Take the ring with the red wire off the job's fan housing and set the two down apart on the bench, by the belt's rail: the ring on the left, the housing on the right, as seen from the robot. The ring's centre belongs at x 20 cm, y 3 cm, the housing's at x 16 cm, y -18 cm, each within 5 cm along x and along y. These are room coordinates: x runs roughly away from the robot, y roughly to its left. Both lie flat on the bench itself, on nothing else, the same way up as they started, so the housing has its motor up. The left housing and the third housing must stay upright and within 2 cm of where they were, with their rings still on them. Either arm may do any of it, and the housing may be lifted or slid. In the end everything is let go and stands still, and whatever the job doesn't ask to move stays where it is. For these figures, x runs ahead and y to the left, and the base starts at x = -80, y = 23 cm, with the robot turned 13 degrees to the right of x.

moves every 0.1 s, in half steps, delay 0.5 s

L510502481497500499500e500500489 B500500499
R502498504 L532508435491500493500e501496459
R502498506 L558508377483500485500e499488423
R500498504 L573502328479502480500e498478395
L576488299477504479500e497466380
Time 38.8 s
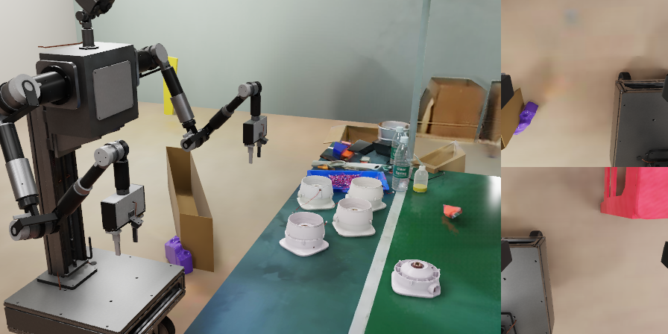C520 R404699626499600498462498407082e343686640 L501697814499600498461498408082e443680845 E500541

L568476295478506477500e492458380
L551464307479508476500e488456390
L529466344486508482500e487462415
L514476402493506488500e492474449
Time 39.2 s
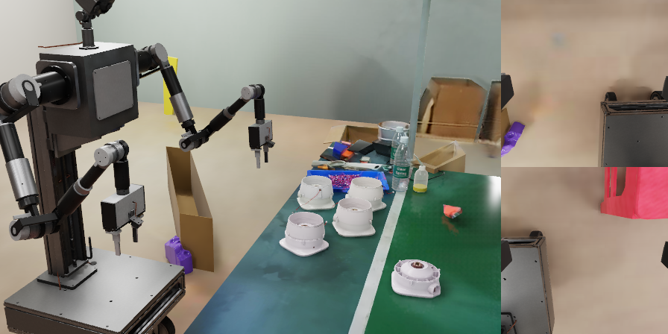C520 R405699626499600498462498408082e343686640 L511697795508599488462492408082e443678834 E500541

L504492462498504494500e497490482
L500502494
L498506501
L498506501
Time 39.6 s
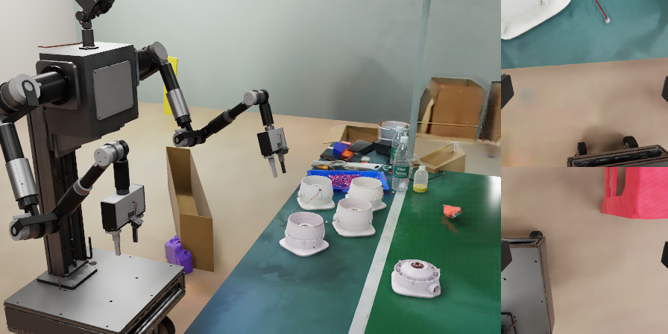C520 R404699626499600498462498408082e343686640 L525691754524593472457484411082e441671811 E500541

L498506501
hold
B505498494
B509496489
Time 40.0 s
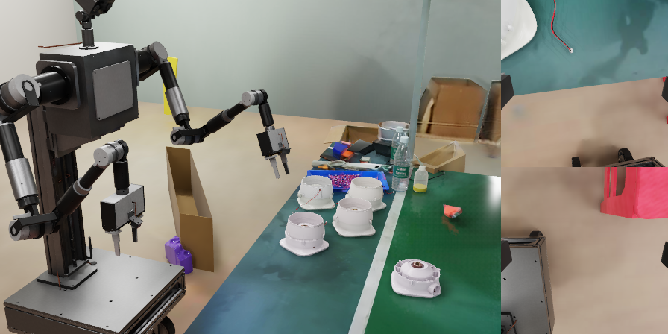C520 R404699626499600498462498408082e343686639 L526688745527591469454483413082e441668805 E500541

B513494483
B516493481
B517492480
B518492479
B518492479
B518492479
B517492479
B517492479
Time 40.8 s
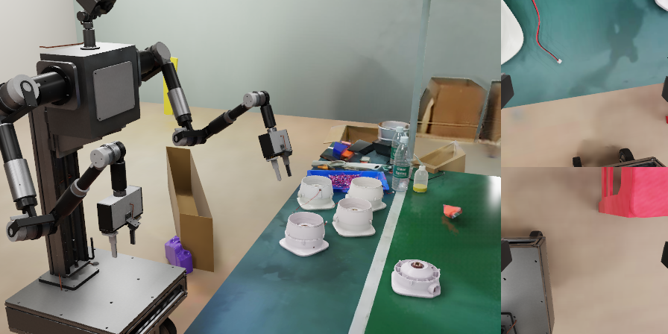C520 R403699623499600498459498409082e342686637 L528688738526591468452484414082e444668800 E500541

B517492479
B517492479
B517492480
B517492479
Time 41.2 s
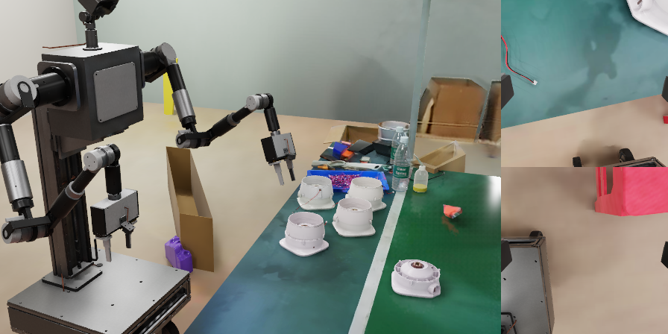C520 R400699617499600498456498410082e340686634 L530688727525591467448484416082e449668793 E500541

B517492479
B518492479
B518492479
B518492479
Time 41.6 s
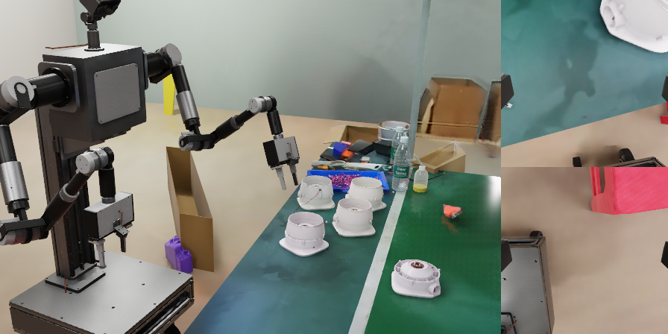C520 R397699611499600498452498412082e338686630 L531688716523591466445484418082e453668785 E500541

B518492479
B517492479
B517492480
B517492479
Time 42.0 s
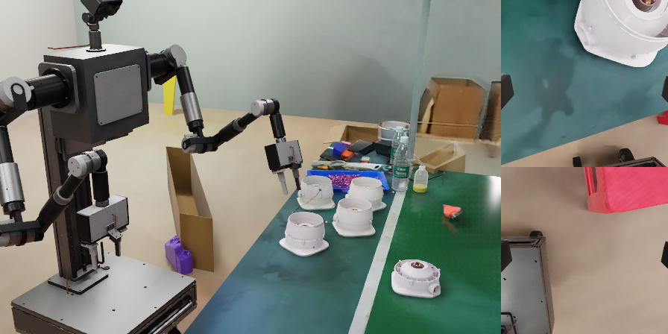C520 R394699605499600498449498414082e336686627 L532688705522591465442484420082e456668777 E500541

B517492479
B517492479
B518492479
B518492479
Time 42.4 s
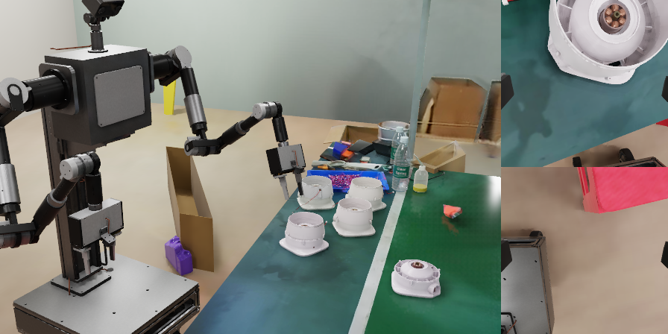C520 R391699600499600498445498416082e334686624 L533688694521591464439484423082e460668769 E500541

B518492479
B518492479
B513494485
B508496491
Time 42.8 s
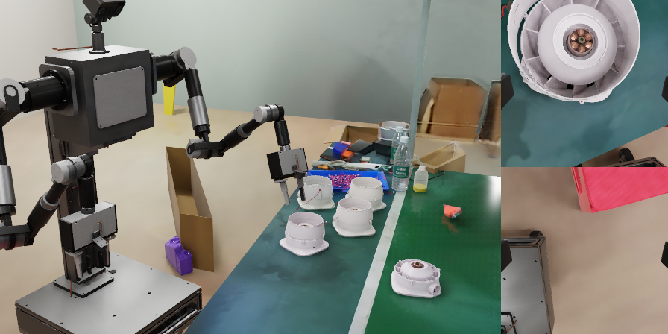C520 R388699594499600498442498418082e331686621 L533688683519591464436484425082e463668760 E500541

hold
hold
hold
hold
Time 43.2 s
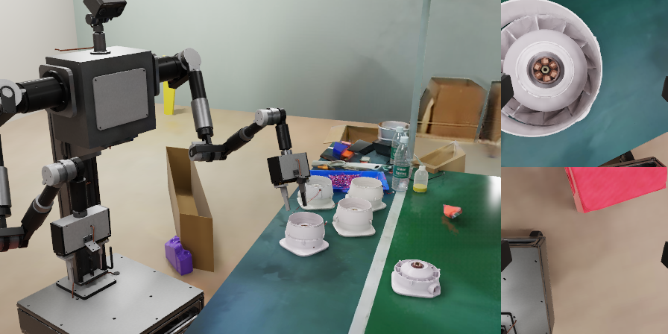C520 R384699589499600498439498421082e329686618 L533688672518591463433484428082e466668752 E500541

L499512498500500503460
L499524496500500503460
L499526496500500500471e525512532
L498526497500500500482e535514541
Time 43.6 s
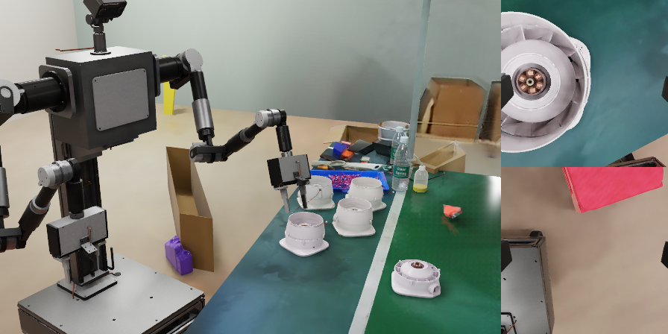C520 R383699587499600498438498422082e328686617 L533688668517591463432484429082e467668750 E500541

L500530500502500499494
L500526500
L496526498e526508530
L498528497e534508537
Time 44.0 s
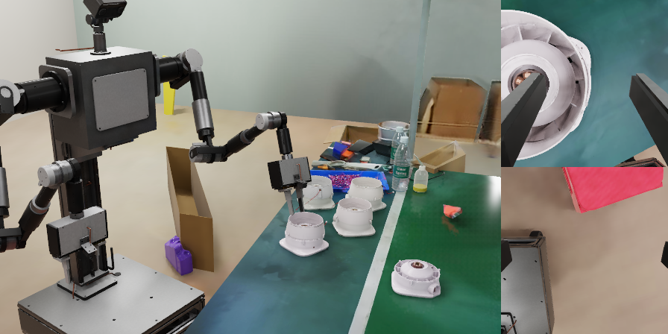C520 R383699587499600498438498422082e328686617 L533691668517591463432483429040e467668750 E500541

L502528503
L497526500
L496528498e516504520
L496528498e523502526
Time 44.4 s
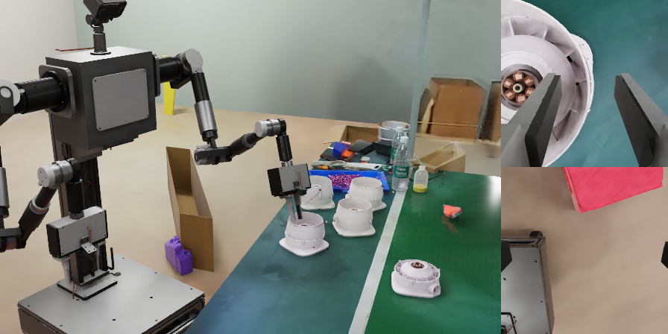C520 R383699587499600498438498422082e328686617 L532696667517591462432483429029e471671756 E500541

L501516502502500499472
L501504502500500500472
hold
hold
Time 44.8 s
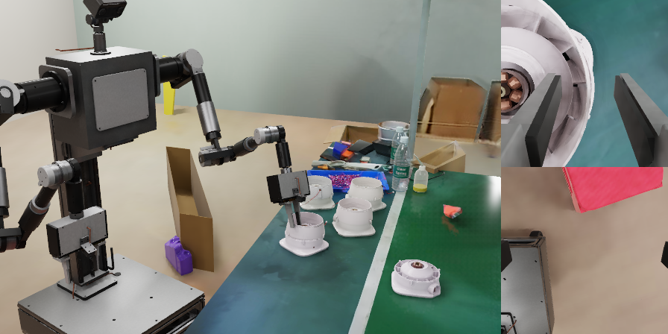C520 R383699587499600498438498422082e328686617 L532702666517591462432483429028e475672761 E500541

hold
hold
L500486500
L499472498
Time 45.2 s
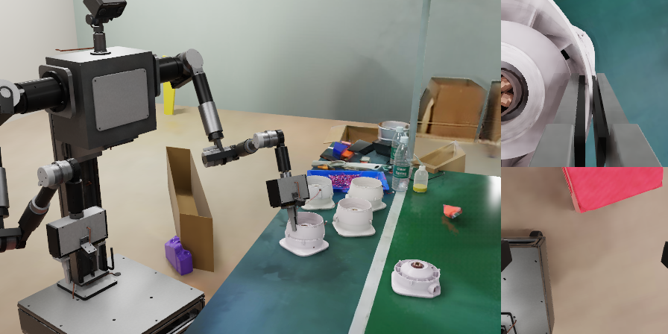C520 R383699587499600498438498422082e328686617 L532705666517591463432484429003e477672763 E500541

L503452498
L508434497e539470492
L514434492500510500498e553460497
L525440490502520499498
L530442487499522498498
L533448487499522498498
L519472492500512500498
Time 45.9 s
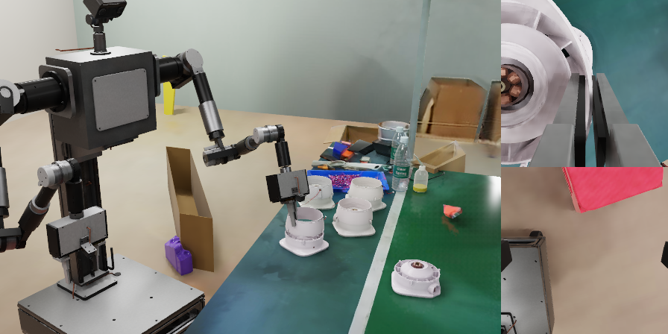C520 R383699587499600498438498422082e328686617 L532701667517592464432484429003e478671762 E500541

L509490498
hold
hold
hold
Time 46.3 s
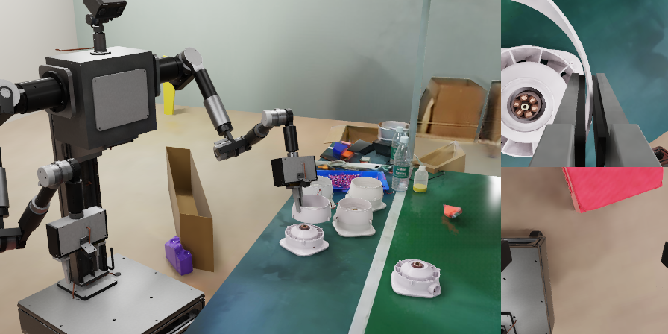C520 R383699587499600498438498422082e328686617 L535687664512591461424484438003e488662760 E500541

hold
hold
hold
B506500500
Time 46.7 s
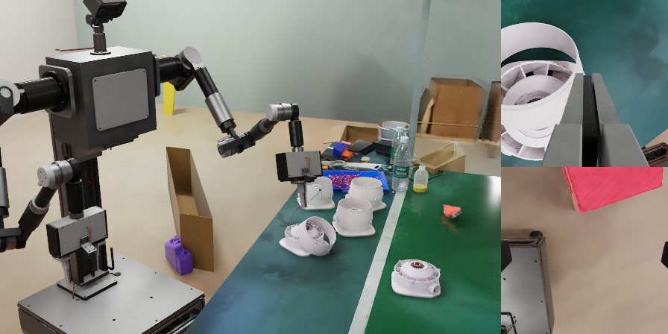C520 R383699587499600498438498422082e328686617 L538683662510591461420484442000e492658759 E500541

B511500500
B516500500
B518500500
B519500500
B519499500
B519499500
B519499500
B519499500
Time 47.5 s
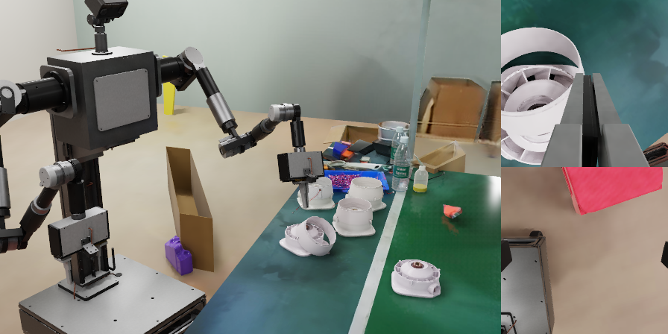C520 R384699586499600498438498422082e329686616 L540683661510591461420484442000e493658758 E500541

B519500500
B519500499
B519500500
B519499500
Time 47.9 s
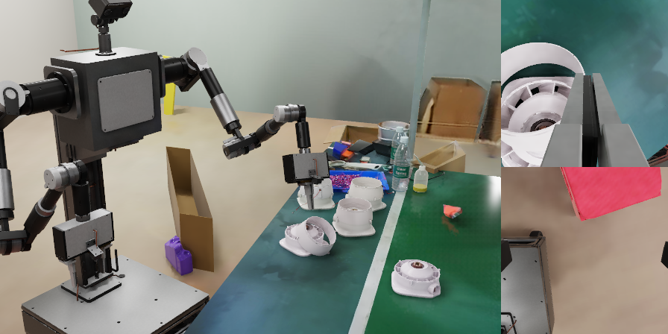C520 R388699583499600498438498422082e333686613 L543683658510591461420484442000e497658755 E500541

B519499500
B519499500
B519499500
B519500500
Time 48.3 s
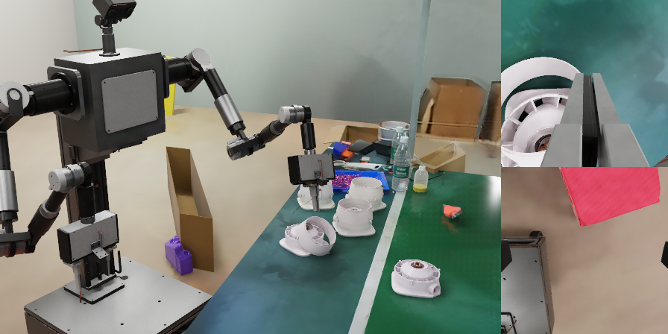C520 R392699580499600498438498422082e337686610 L547683655510591461420484442000e501658752 E500541

B519500500
B519500500
B514499500
B509499500
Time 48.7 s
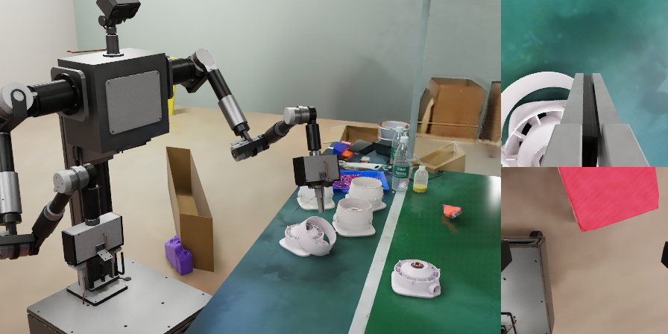C520 R396699577499600498438498422082e341686607 L551683652510591461420484442000e505658749 E500541

hold
hold
hold
hold
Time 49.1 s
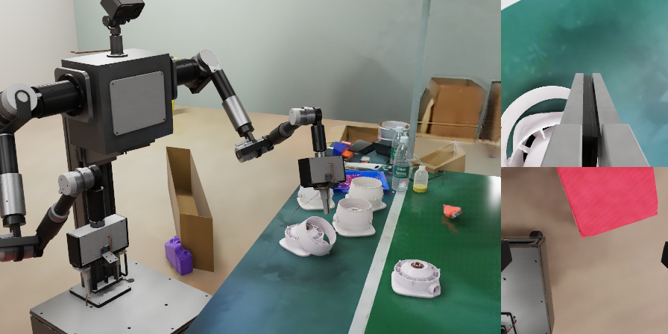C520 R399699575499600498438498422082e344686604 L554683650510591461420484442000e508658747 E500541

L498502497e500496497
L495510491505504503500e505488491
L490520485510506510500e512472480
L488524481513508513500e515460473
L484530482517508515500e517452469
L483532488520508515500e517442464
L482526494521508517500e516434462
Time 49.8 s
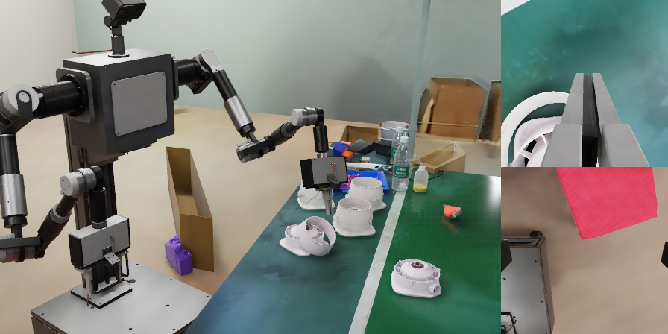C520 R401699574499600498438498422082e345686603 L556684649509592462420484442000e510657745 E500541

L483524501520504520500e518426461
L486516508520502520500e514422463
L486512518520500520500e510420464
L490504523519498518500e507422467
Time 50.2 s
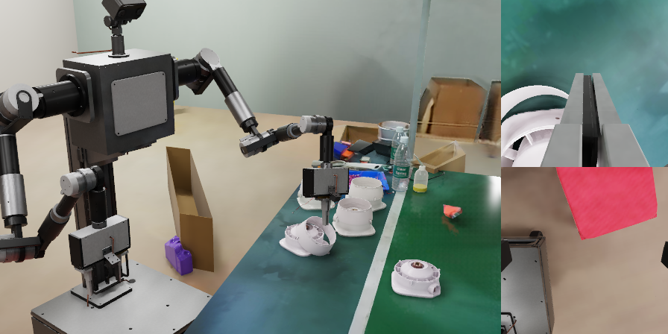C520 R401699574499600498438498422082e345686603 L553690646499595470419481444000e512650740 E500541

L493498526517496515500e505426471
L494492525514494515500e503436478
L498492524511494511500e500444480
Re495498504 L501492517508494507500e497460487
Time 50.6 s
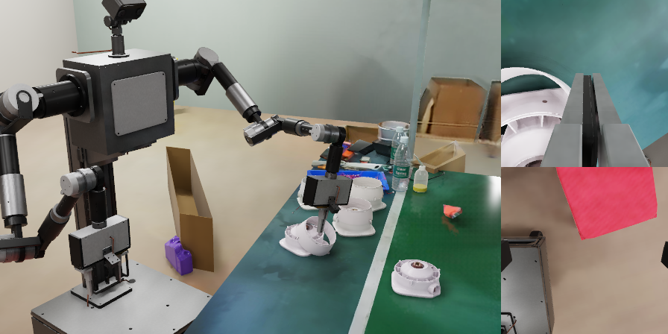C520 R401699574499600498438498422082e345686603 L548696647481597488420478444000e516634732 E500541

Re495492504 L500492510e498476494
Re497492505 L500496503e499492498
R498496501
hold
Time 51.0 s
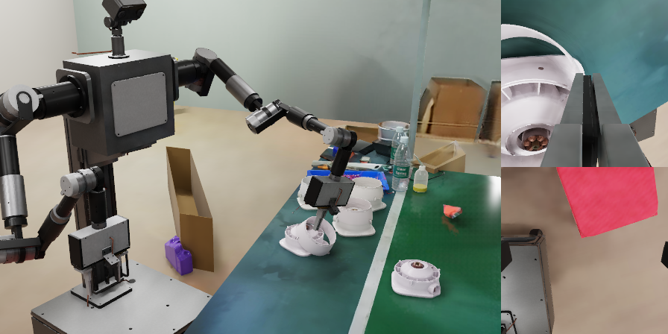C520 R400699574498600499438498422082e345687603 L546697652470595498425475439000e517620726 E500541

hold
hold
L494510502500500500528
L488520507500500500528
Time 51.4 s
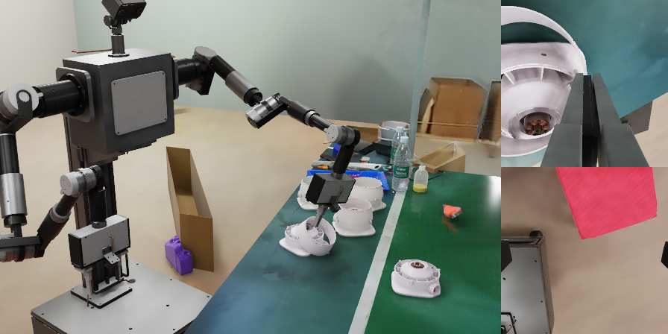C520 R400698574499600498438498422082e345686603 L546695654468595500427475436000e517615725 E500541

L489522509500500500509
L489522506
L487524505502500499500
L488522507
L488520507
L486522508
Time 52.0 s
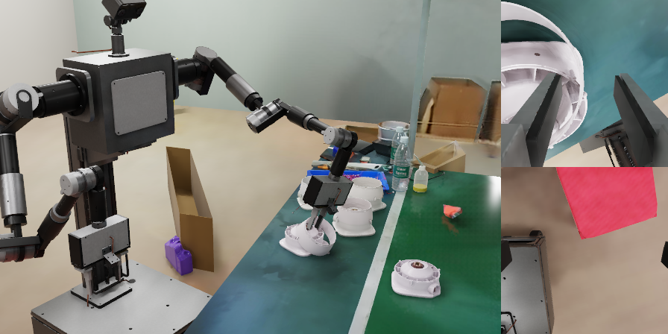C520 R400698574499600498438498422082e345686603 L544697654467595499427474437028e517621727 E500541

L488520507499500498500
L489520509
L487524510e504522518
L488520507e504512512
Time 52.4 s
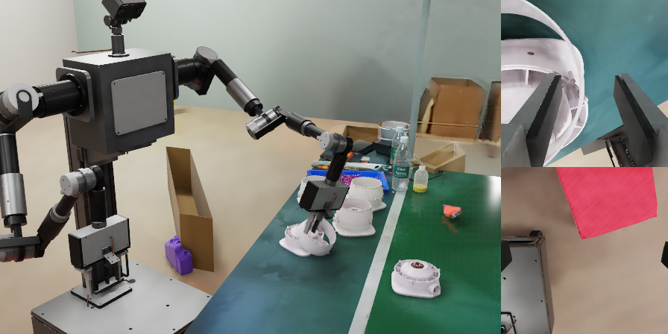C520 R400699574499600498438498422082e345686603 L541701655468595500427475437028e517628730 E500541

L495510507502502499472
L500502503502500499472
hold
hold
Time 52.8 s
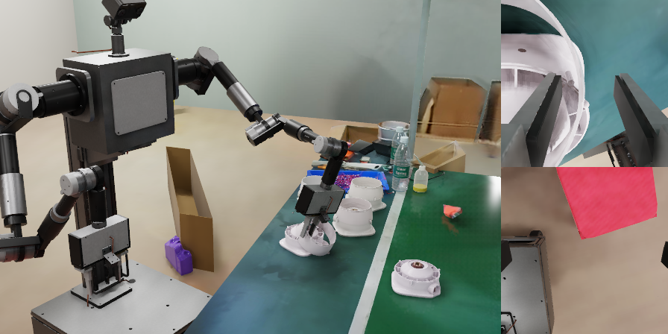C520 R400699574499600498438498422082e345686603 L539706657469595499426475437028e517635734 E500541

hold
hold
L500482500491500492498
L502464499481500482498
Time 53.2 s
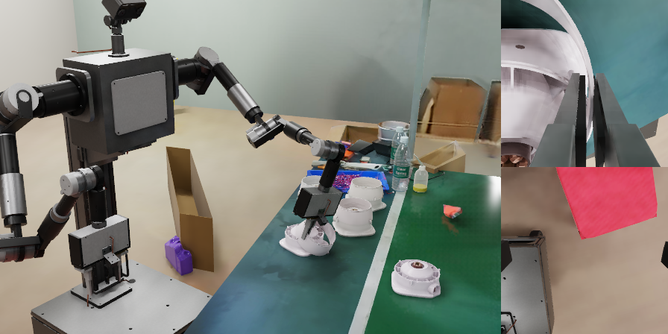C520 R400699574499600498438498422082e345686603 L538708658470595500426476437003e518637736 E500541

L503466500478500479498
L501466502480500480498
L498462501478502479498
L501462502478500479498
L501462502480500480498
L501462502480500480498
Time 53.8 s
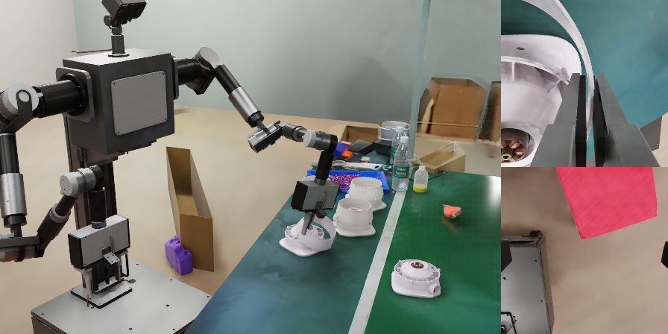C520 R400699574499600498438498422082e345686603 L538703657476597493425477439003e519643742 E500541

L500460500478500479498
L500462503478500479498
L500480503489500489498
hold
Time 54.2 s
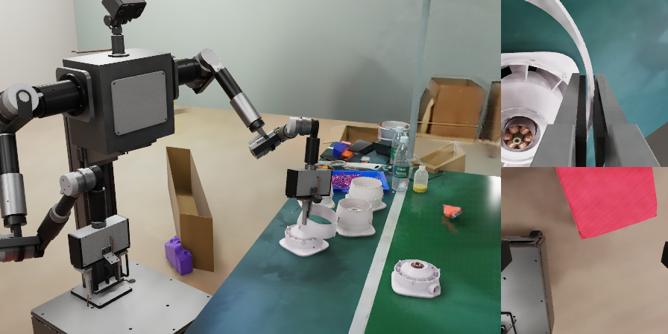C520 R400699574499600498438498422082e345686603 L539693657494597475421480443003e520654755 E500541

hold
hold
hold
L509510498500504500498e507494505
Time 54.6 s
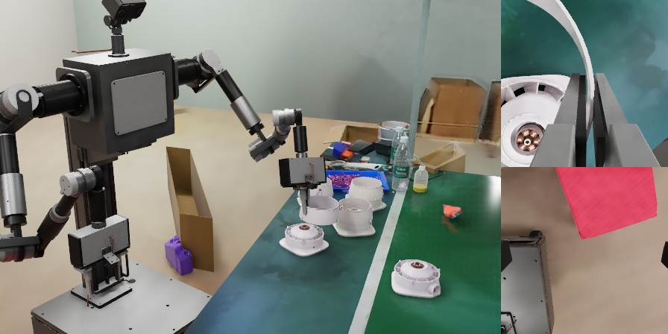C520 R400699574499600498438498422082e345686603 L539685657508592460418483445003e520659763 E500541

L531536501503514500498e523482520
L562564507504522499498e540470535
L592576520502522499498e547460547
L606574534500516500498e547456550
L605560540499510498498e540460545
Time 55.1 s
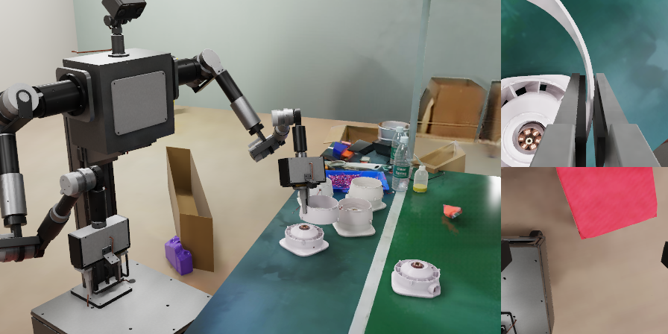C520 R400699574499600498438498422082e345686603 L539685657508591460418484445003e520659764 E500541

L573534532e525472529
L530512515e509490511
L507500502
hold
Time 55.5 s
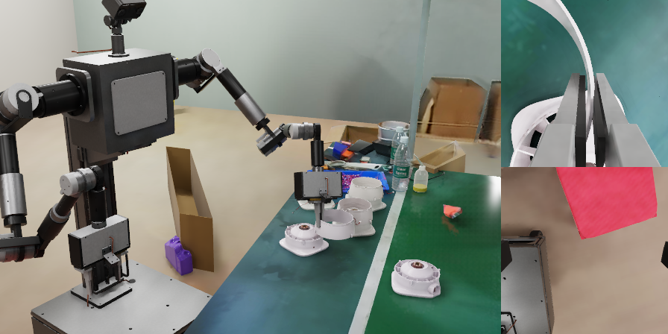C520 R400699574499600498438498422082e345686603 L553700658502592460410484459003e527653771 E500541

hold
hold
L500502500
L500504500
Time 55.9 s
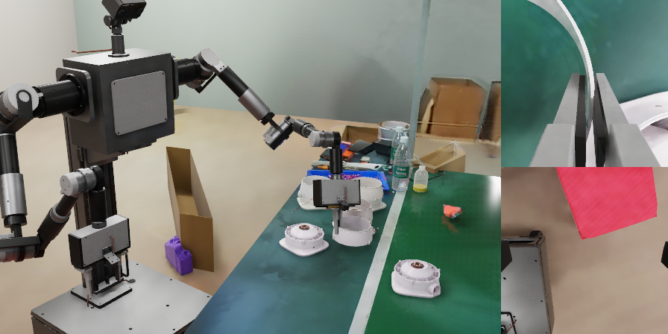C520 R400699574499600498438498422082e345686603 L566707664501592460409485461003e532648776 E500541

L498504501
L500504503
L501506502
L500506500
L500504500
L498504501
L498504501
L500504500
L500504500
L500504500
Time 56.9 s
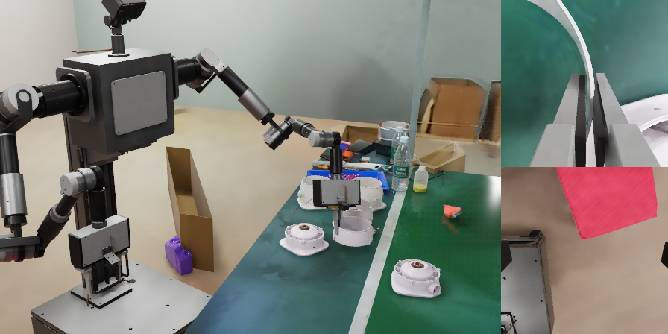C520 R400699574499600498438498422082e345686603 L566706663502591459409485462003e532648776 E500541

L500506500
L498506501
L500504503
L501504502
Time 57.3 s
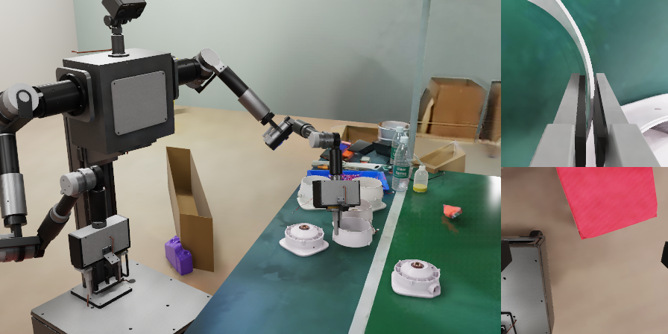C520 R400699574499600498438498422082e345686603 L566707663501591459409484462003e532649776 E500541

L500506500
hold
L498502501
L500504500
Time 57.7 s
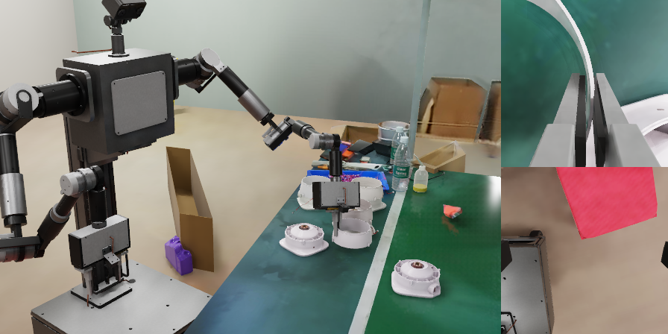C520 R400699574499600498438498422082e345686603 L565708663501591459409484462003e532649776 E500541

L500504500
L500504503
L500506503
L500506500
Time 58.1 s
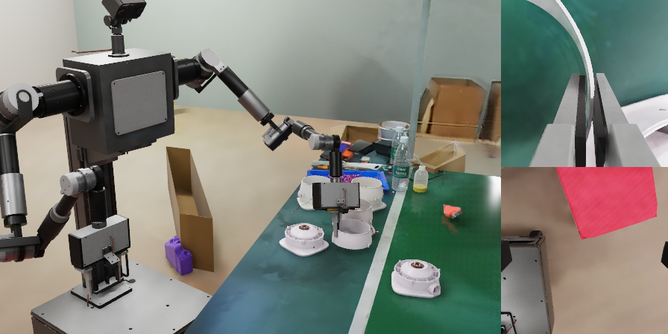C520 R400699574499600498438498422082e345686603 L565709664501591459409484462003e531649777 E500541

L500504500
L500504500
L498504501
L498504501
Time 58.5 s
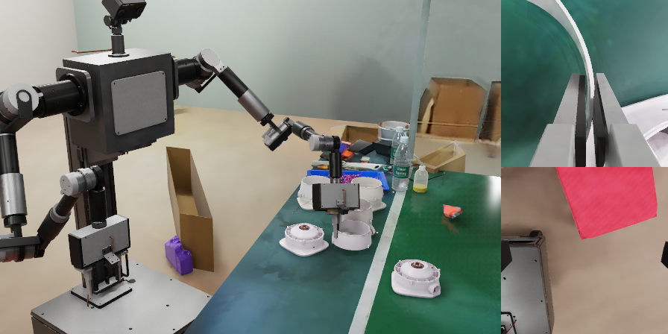C520 R400699574499600498438498422082e345686603 L565710664501591459409484462003e531650777 E500541

L500504500
L501504502
L500506503
L500506500
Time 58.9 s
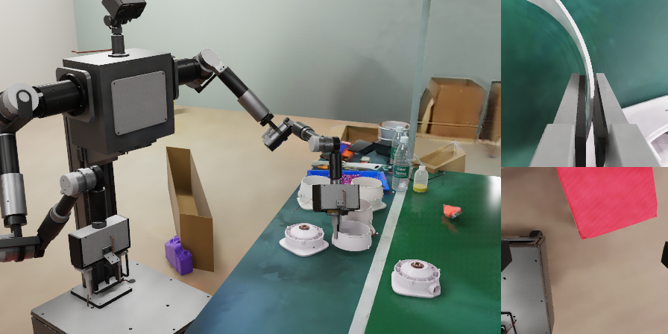C520 R400699574499600498438498422082e345686603 L565711664501591459409484462003e531650777 E500541

L500504500
hold
L500502500
L500506500
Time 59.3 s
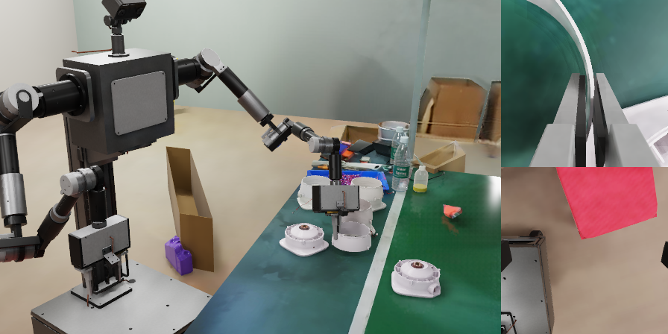C520 R400699574499600498438498422082e345686603 L565712664501591459409484462003e531650777 E500541

L500506500
L498504501
L498504501
L500506500
L500506500
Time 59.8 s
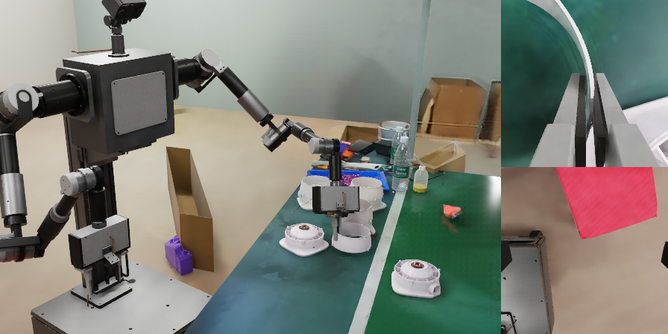C520 R400699574499600498438498422082e345686603 L565713664501591459409484462003e531651777 E500541

L500506500
hold
hold
L500504500
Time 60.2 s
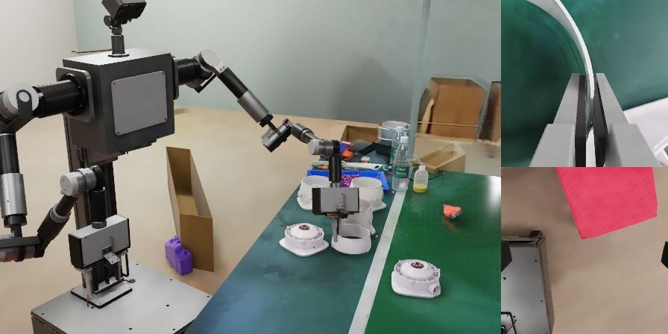C520 R400699574499600498438498422082e345686603 L565714664501591459409484462003e530651777 E500541

L500506500
L500506500
hold
L500502500
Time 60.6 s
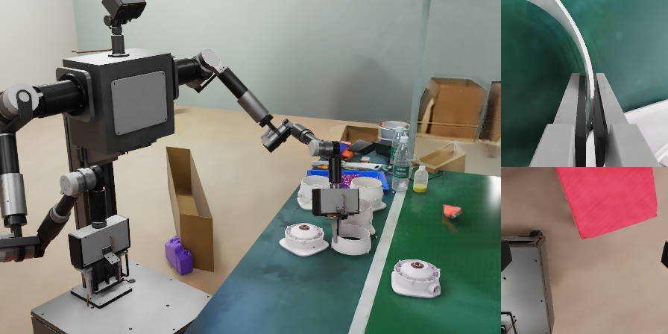C520 R400699574499600498438498422082e345686603 L565715664501591459409484462003e530651777 E500541

L499504498
L500506500
hold
L500502500
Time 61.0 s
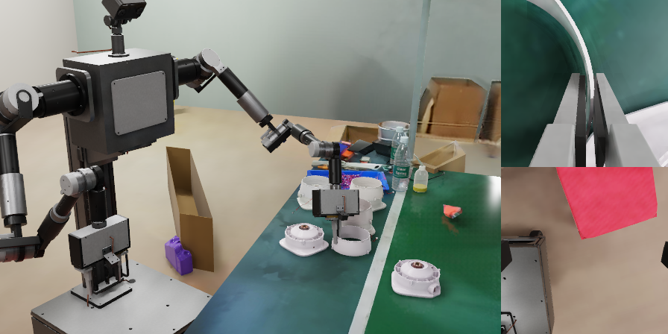C520 R400699574499600498438498422082e345686603 L565716664501591459409484462003e530652777 E500541

L500504500
L500504500
L500504500
hold
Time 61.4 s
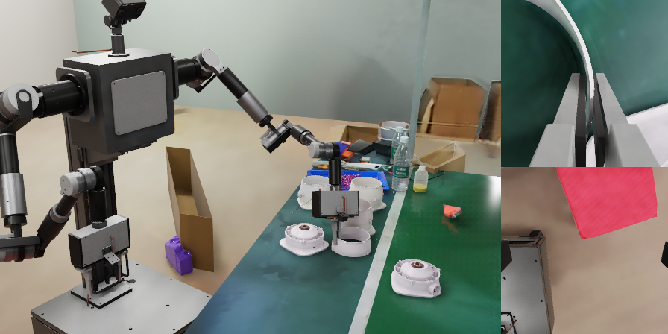C520 R400699574499600498438498422082e345686603 L565716664501591459409484462003e530652777 E500541

hold
hold
L498498501
L498496501
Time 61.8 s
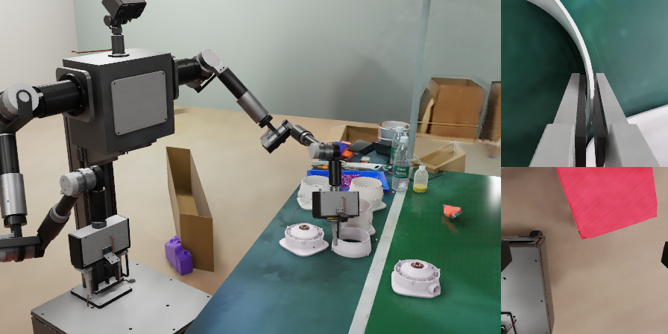C520 R400699574499600498438498422082e345686603 L565717664501591459409484462003e530652777 E500541

hold
L500500500500500500514
L500500500500500500514
L505464503500500500540
L511428504500500500540
L502408522500500500522
L490402539497500500508
L494444525
L502486506
hold
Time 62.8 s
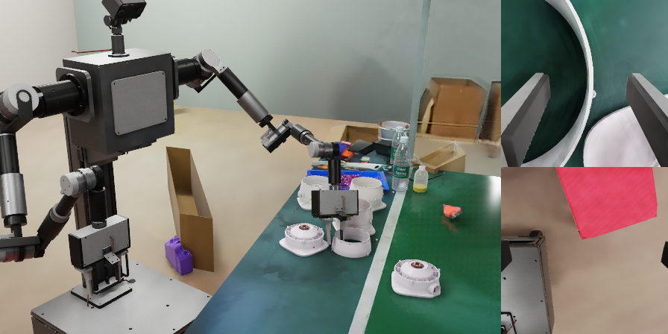C520 R400699574499600498438498422082e345686603 L565714665501592461409485462048e531651778 E500541

hold
hold
L495496507500508497500e506490511
L480494526500530487500e520472542
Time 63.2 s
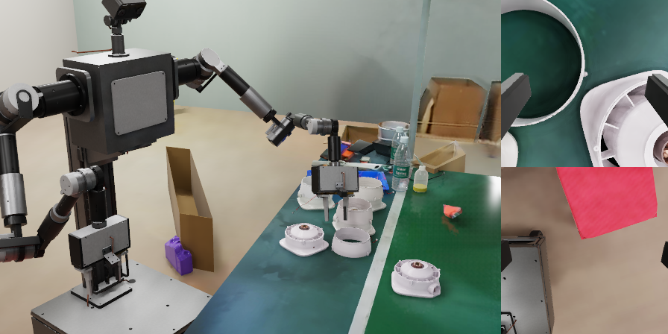C520 R400699574499600498438498422082e345686603 L565698670501591459409485462063e534647783 E500541

L459498555501552479500e532450579
L435510582503566478500e535432602
L416524604505568483500e528426607
L418528605507554492500e519434592
L446520573505532496500e509456557
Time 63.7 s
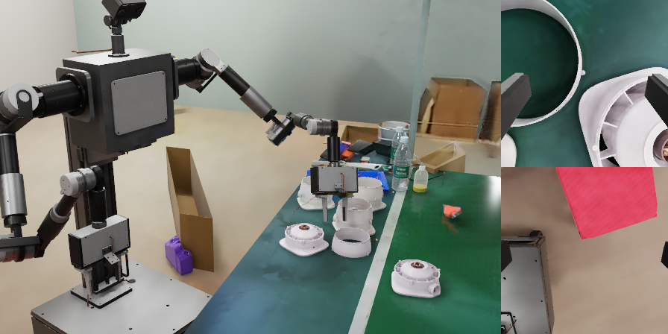C520 R400699574499600498438498422082e345686603 L563698671501591459406486468063e535645786 E500541

L480508533503512498500e503480523
L499502508
hold
hold
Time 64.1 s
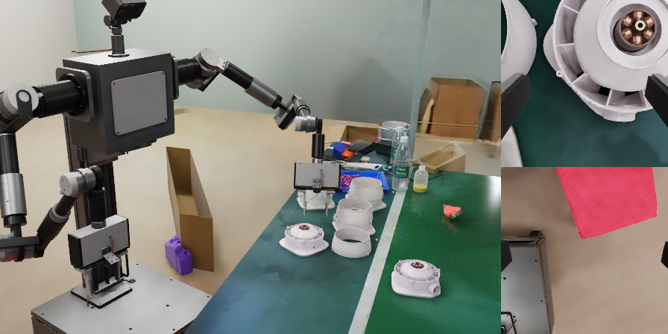C520 R400699574499600498438498422082e345686603 L548701687494592461401499514063e541633804 E500541

hold
L506508495
L514518492
L509514495e485542494
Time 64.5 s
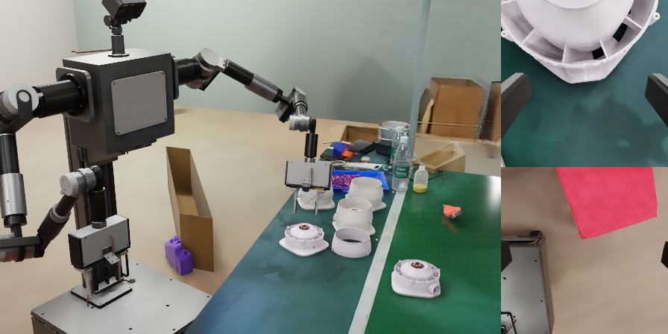C520 R400699574499600498438498422082e345686603 L542703695491593464403500524063e542629811 E500541

L502516499e478554497
L495526497
L499522498500500503500
L500522500e480542498
L500524500e475552497
L493522498
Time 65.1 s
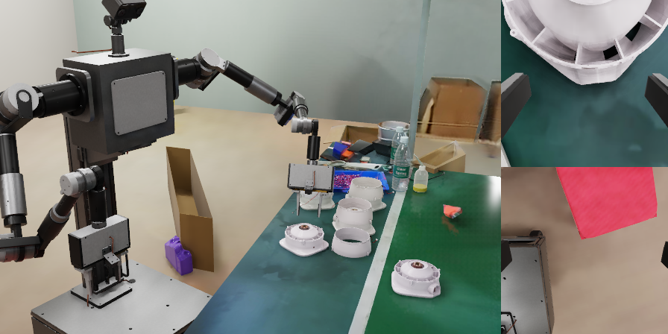C520 R400699574499600498438498422082e345686603 L545705693492593464403501524063e541633809 E500541

L497522500
L500526500
L498522501e483528498
L495516491e483532488
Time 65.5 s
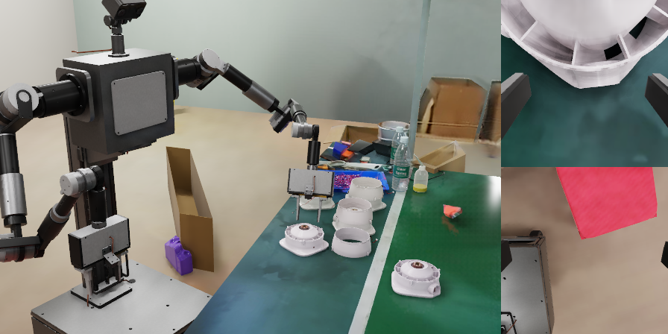C520 R400699574499600498438498422082e345686603 L544710693491593464403500524063e538640809 E500541

L493512478
L495506484
L492502483
L490500477500496500500
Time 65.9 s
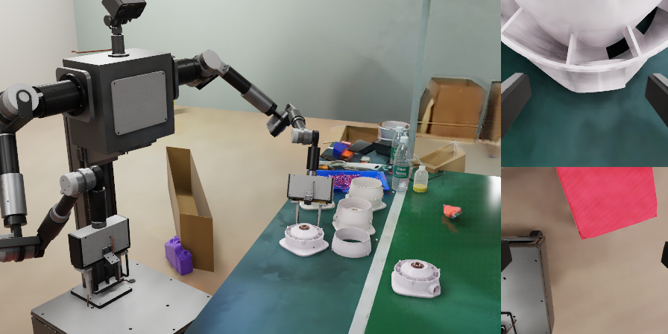C520 R400699574499600498438498422082e345686603 L544715693490593464403499524063e535645808 E500541

L487500474498494501500e486524478
L489498476500494500500e486526478
L485500474500488500500
L483500475498482501500
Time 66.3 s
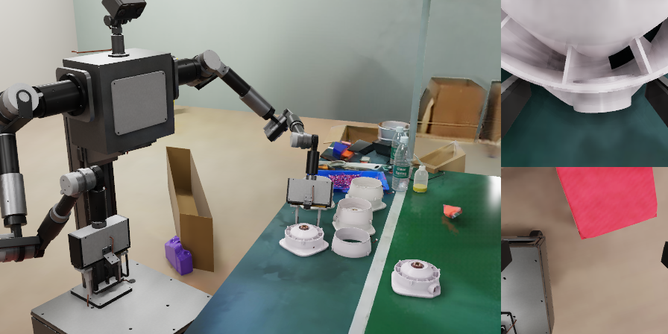C520 R400699574499600498438498422082e345686603 L543717690491593464403500524063e533649805 E500541

L481500476498480501500
L481500479500480500500
L483500478500478500500
L485500481500482500500e478528482
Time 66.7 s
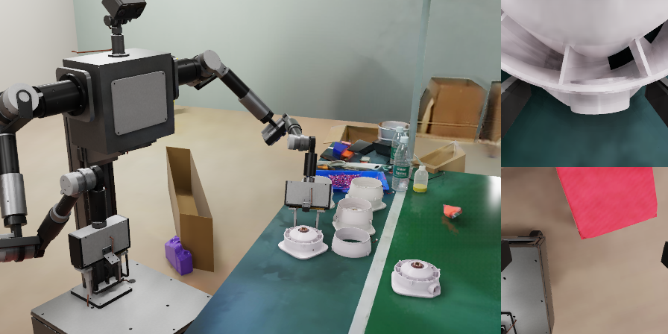C520 R400699574499600498438498422082e345686603 L542717686493593464402500519063e531653801 E500541

L485500481500482500500e474530477
L486500475500478500500
L487500480500482500500
L488498479498484501500
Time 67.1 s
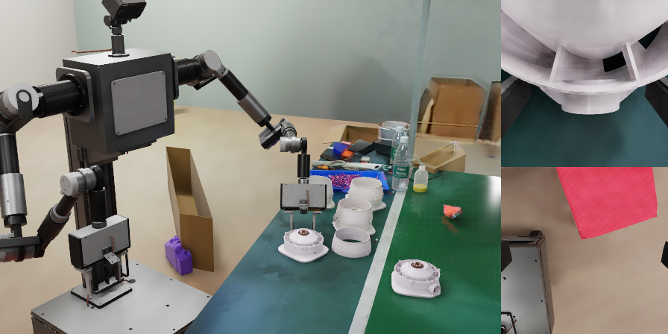C520 R400699574499600498438498422082e345686603 L539717681499593462400499502063e528657797 E500541

L492500473500480500500
L493500475500480500500
L493498475498484501500
L496498472500486500500e476518466
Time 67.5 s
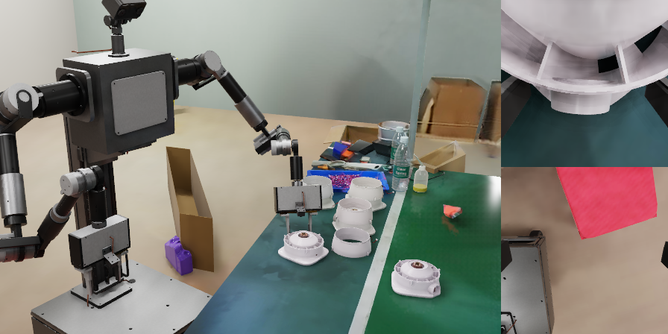C520 R400699574499600498438498422082e345686603 L536717677505593463401500487063e524662792 E500541

L498500468500484500500e474518460
L496500472498486501500
L500498477500490500500
L505498473500492500500
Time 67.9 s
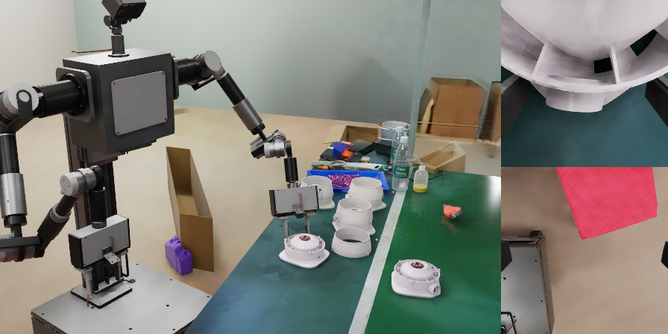C520 R400699574499600498438498422082e345686603 L535717672510592463404499473063e521665786 E500541

L505500471500490500500
L506500475500490500500
L507498474500494500500
L509498473500494500500
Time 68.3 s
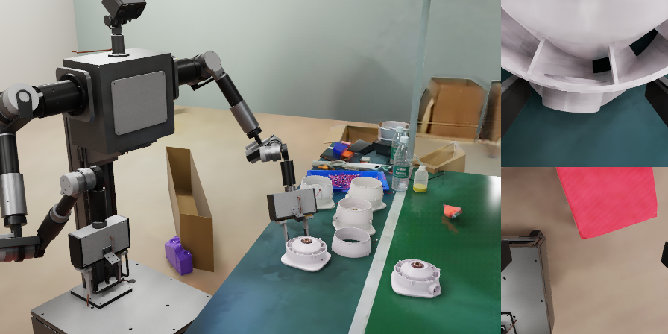C520 R400699574499600498438498422082e345686603 L534718666513593465407499463063e517668779 E500541

L509498473500494500500e488500469
L510498474500494500500
L510498474
L513498475500498500500
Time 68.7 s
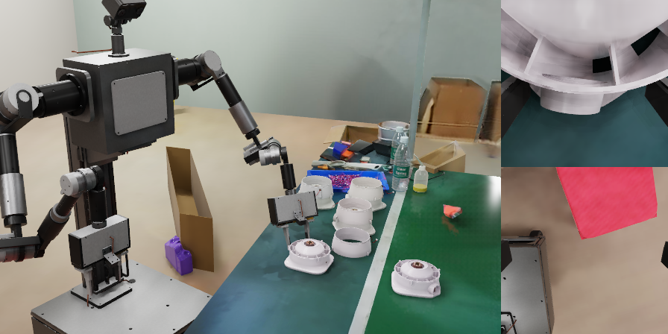C520 R400699574499600498438498422082e345686603 L535718661515593466410499457063e515668773 E500541

L516498475500496500500
L514496476
L514498476
L514498476500498500500
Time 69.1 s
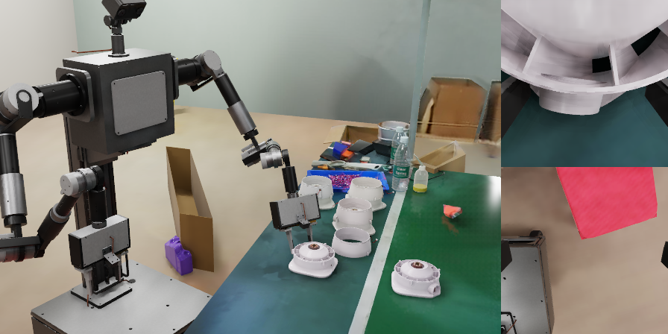C520 R400699574499600498438498422082e345686603 L537718656517593467412499453063e514667767 E500541

L514498476
L514498476
L516498478500498500500
L517498476
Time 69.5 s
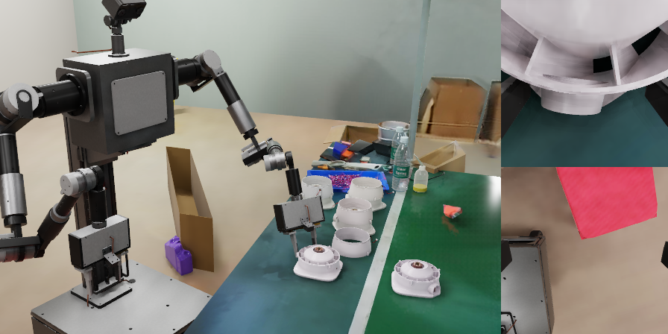C520 R400699574499600498438498422082e345686603 L540718650517593467413499451063e514665761 E500541

L517496476
L517496479
L505482496
L491466515
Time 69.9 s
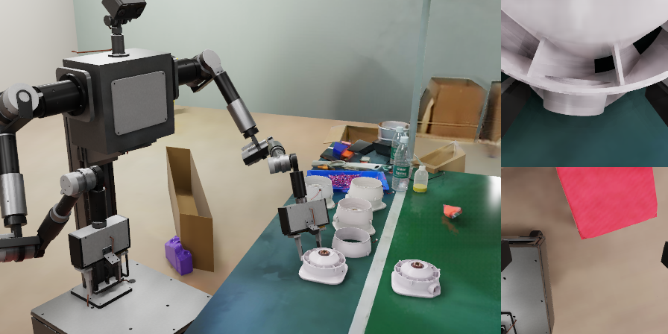C520 R400699574499600498438498422082e345686603 L544718646518593468414499450063e514662756 E500541

L488438520
L487414523
L489404521497500500519
L489400519497500500519
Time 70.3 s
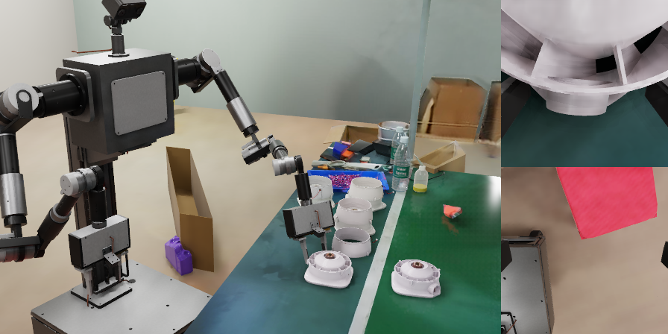C520 R400699574499600498438498422082e345686603 L547717642518593468414499449063e514659752 E500541

L494444512
L501484502
hold
hold
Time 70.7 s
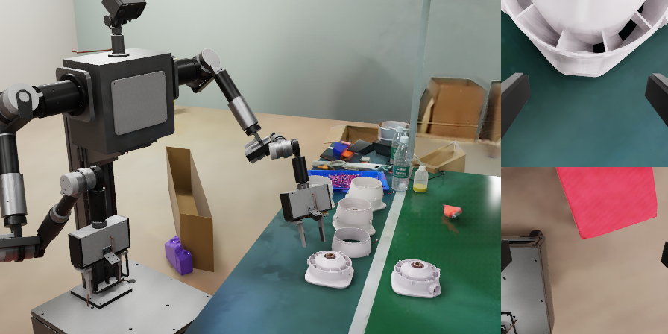C520 R400699574499600498438498422082e345686603 L544703646518593468414500449070e517658754 E500541

hold
hold
hold
hold
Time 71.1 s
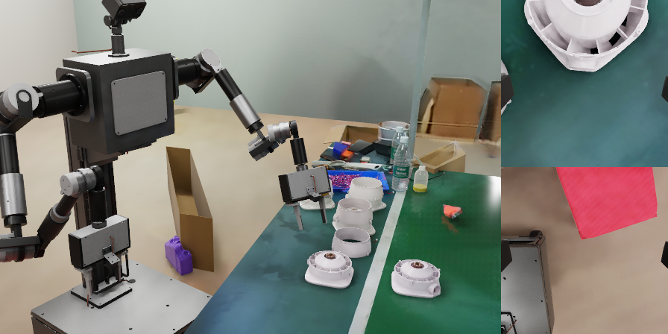C520 R400699574499600498438498422082e345686603 L544692648519592466414499449082e519655755 E500541

hold
hold
hold
hold
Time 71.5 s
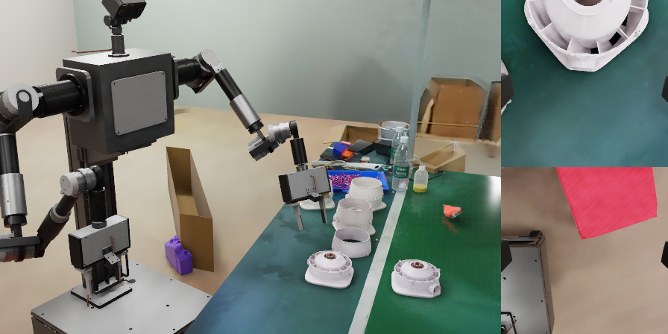C520 R400699574499600498438498422082e345686603 L544692648519592466414499449082e519655755 E500541

hold
hold
hold
hold
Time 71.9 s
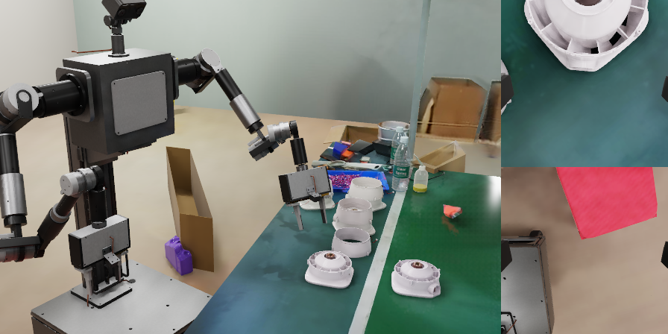C520 R400699574499600498438498422082e345686603 L544692648519592466414499449082e519655755 E500541

done
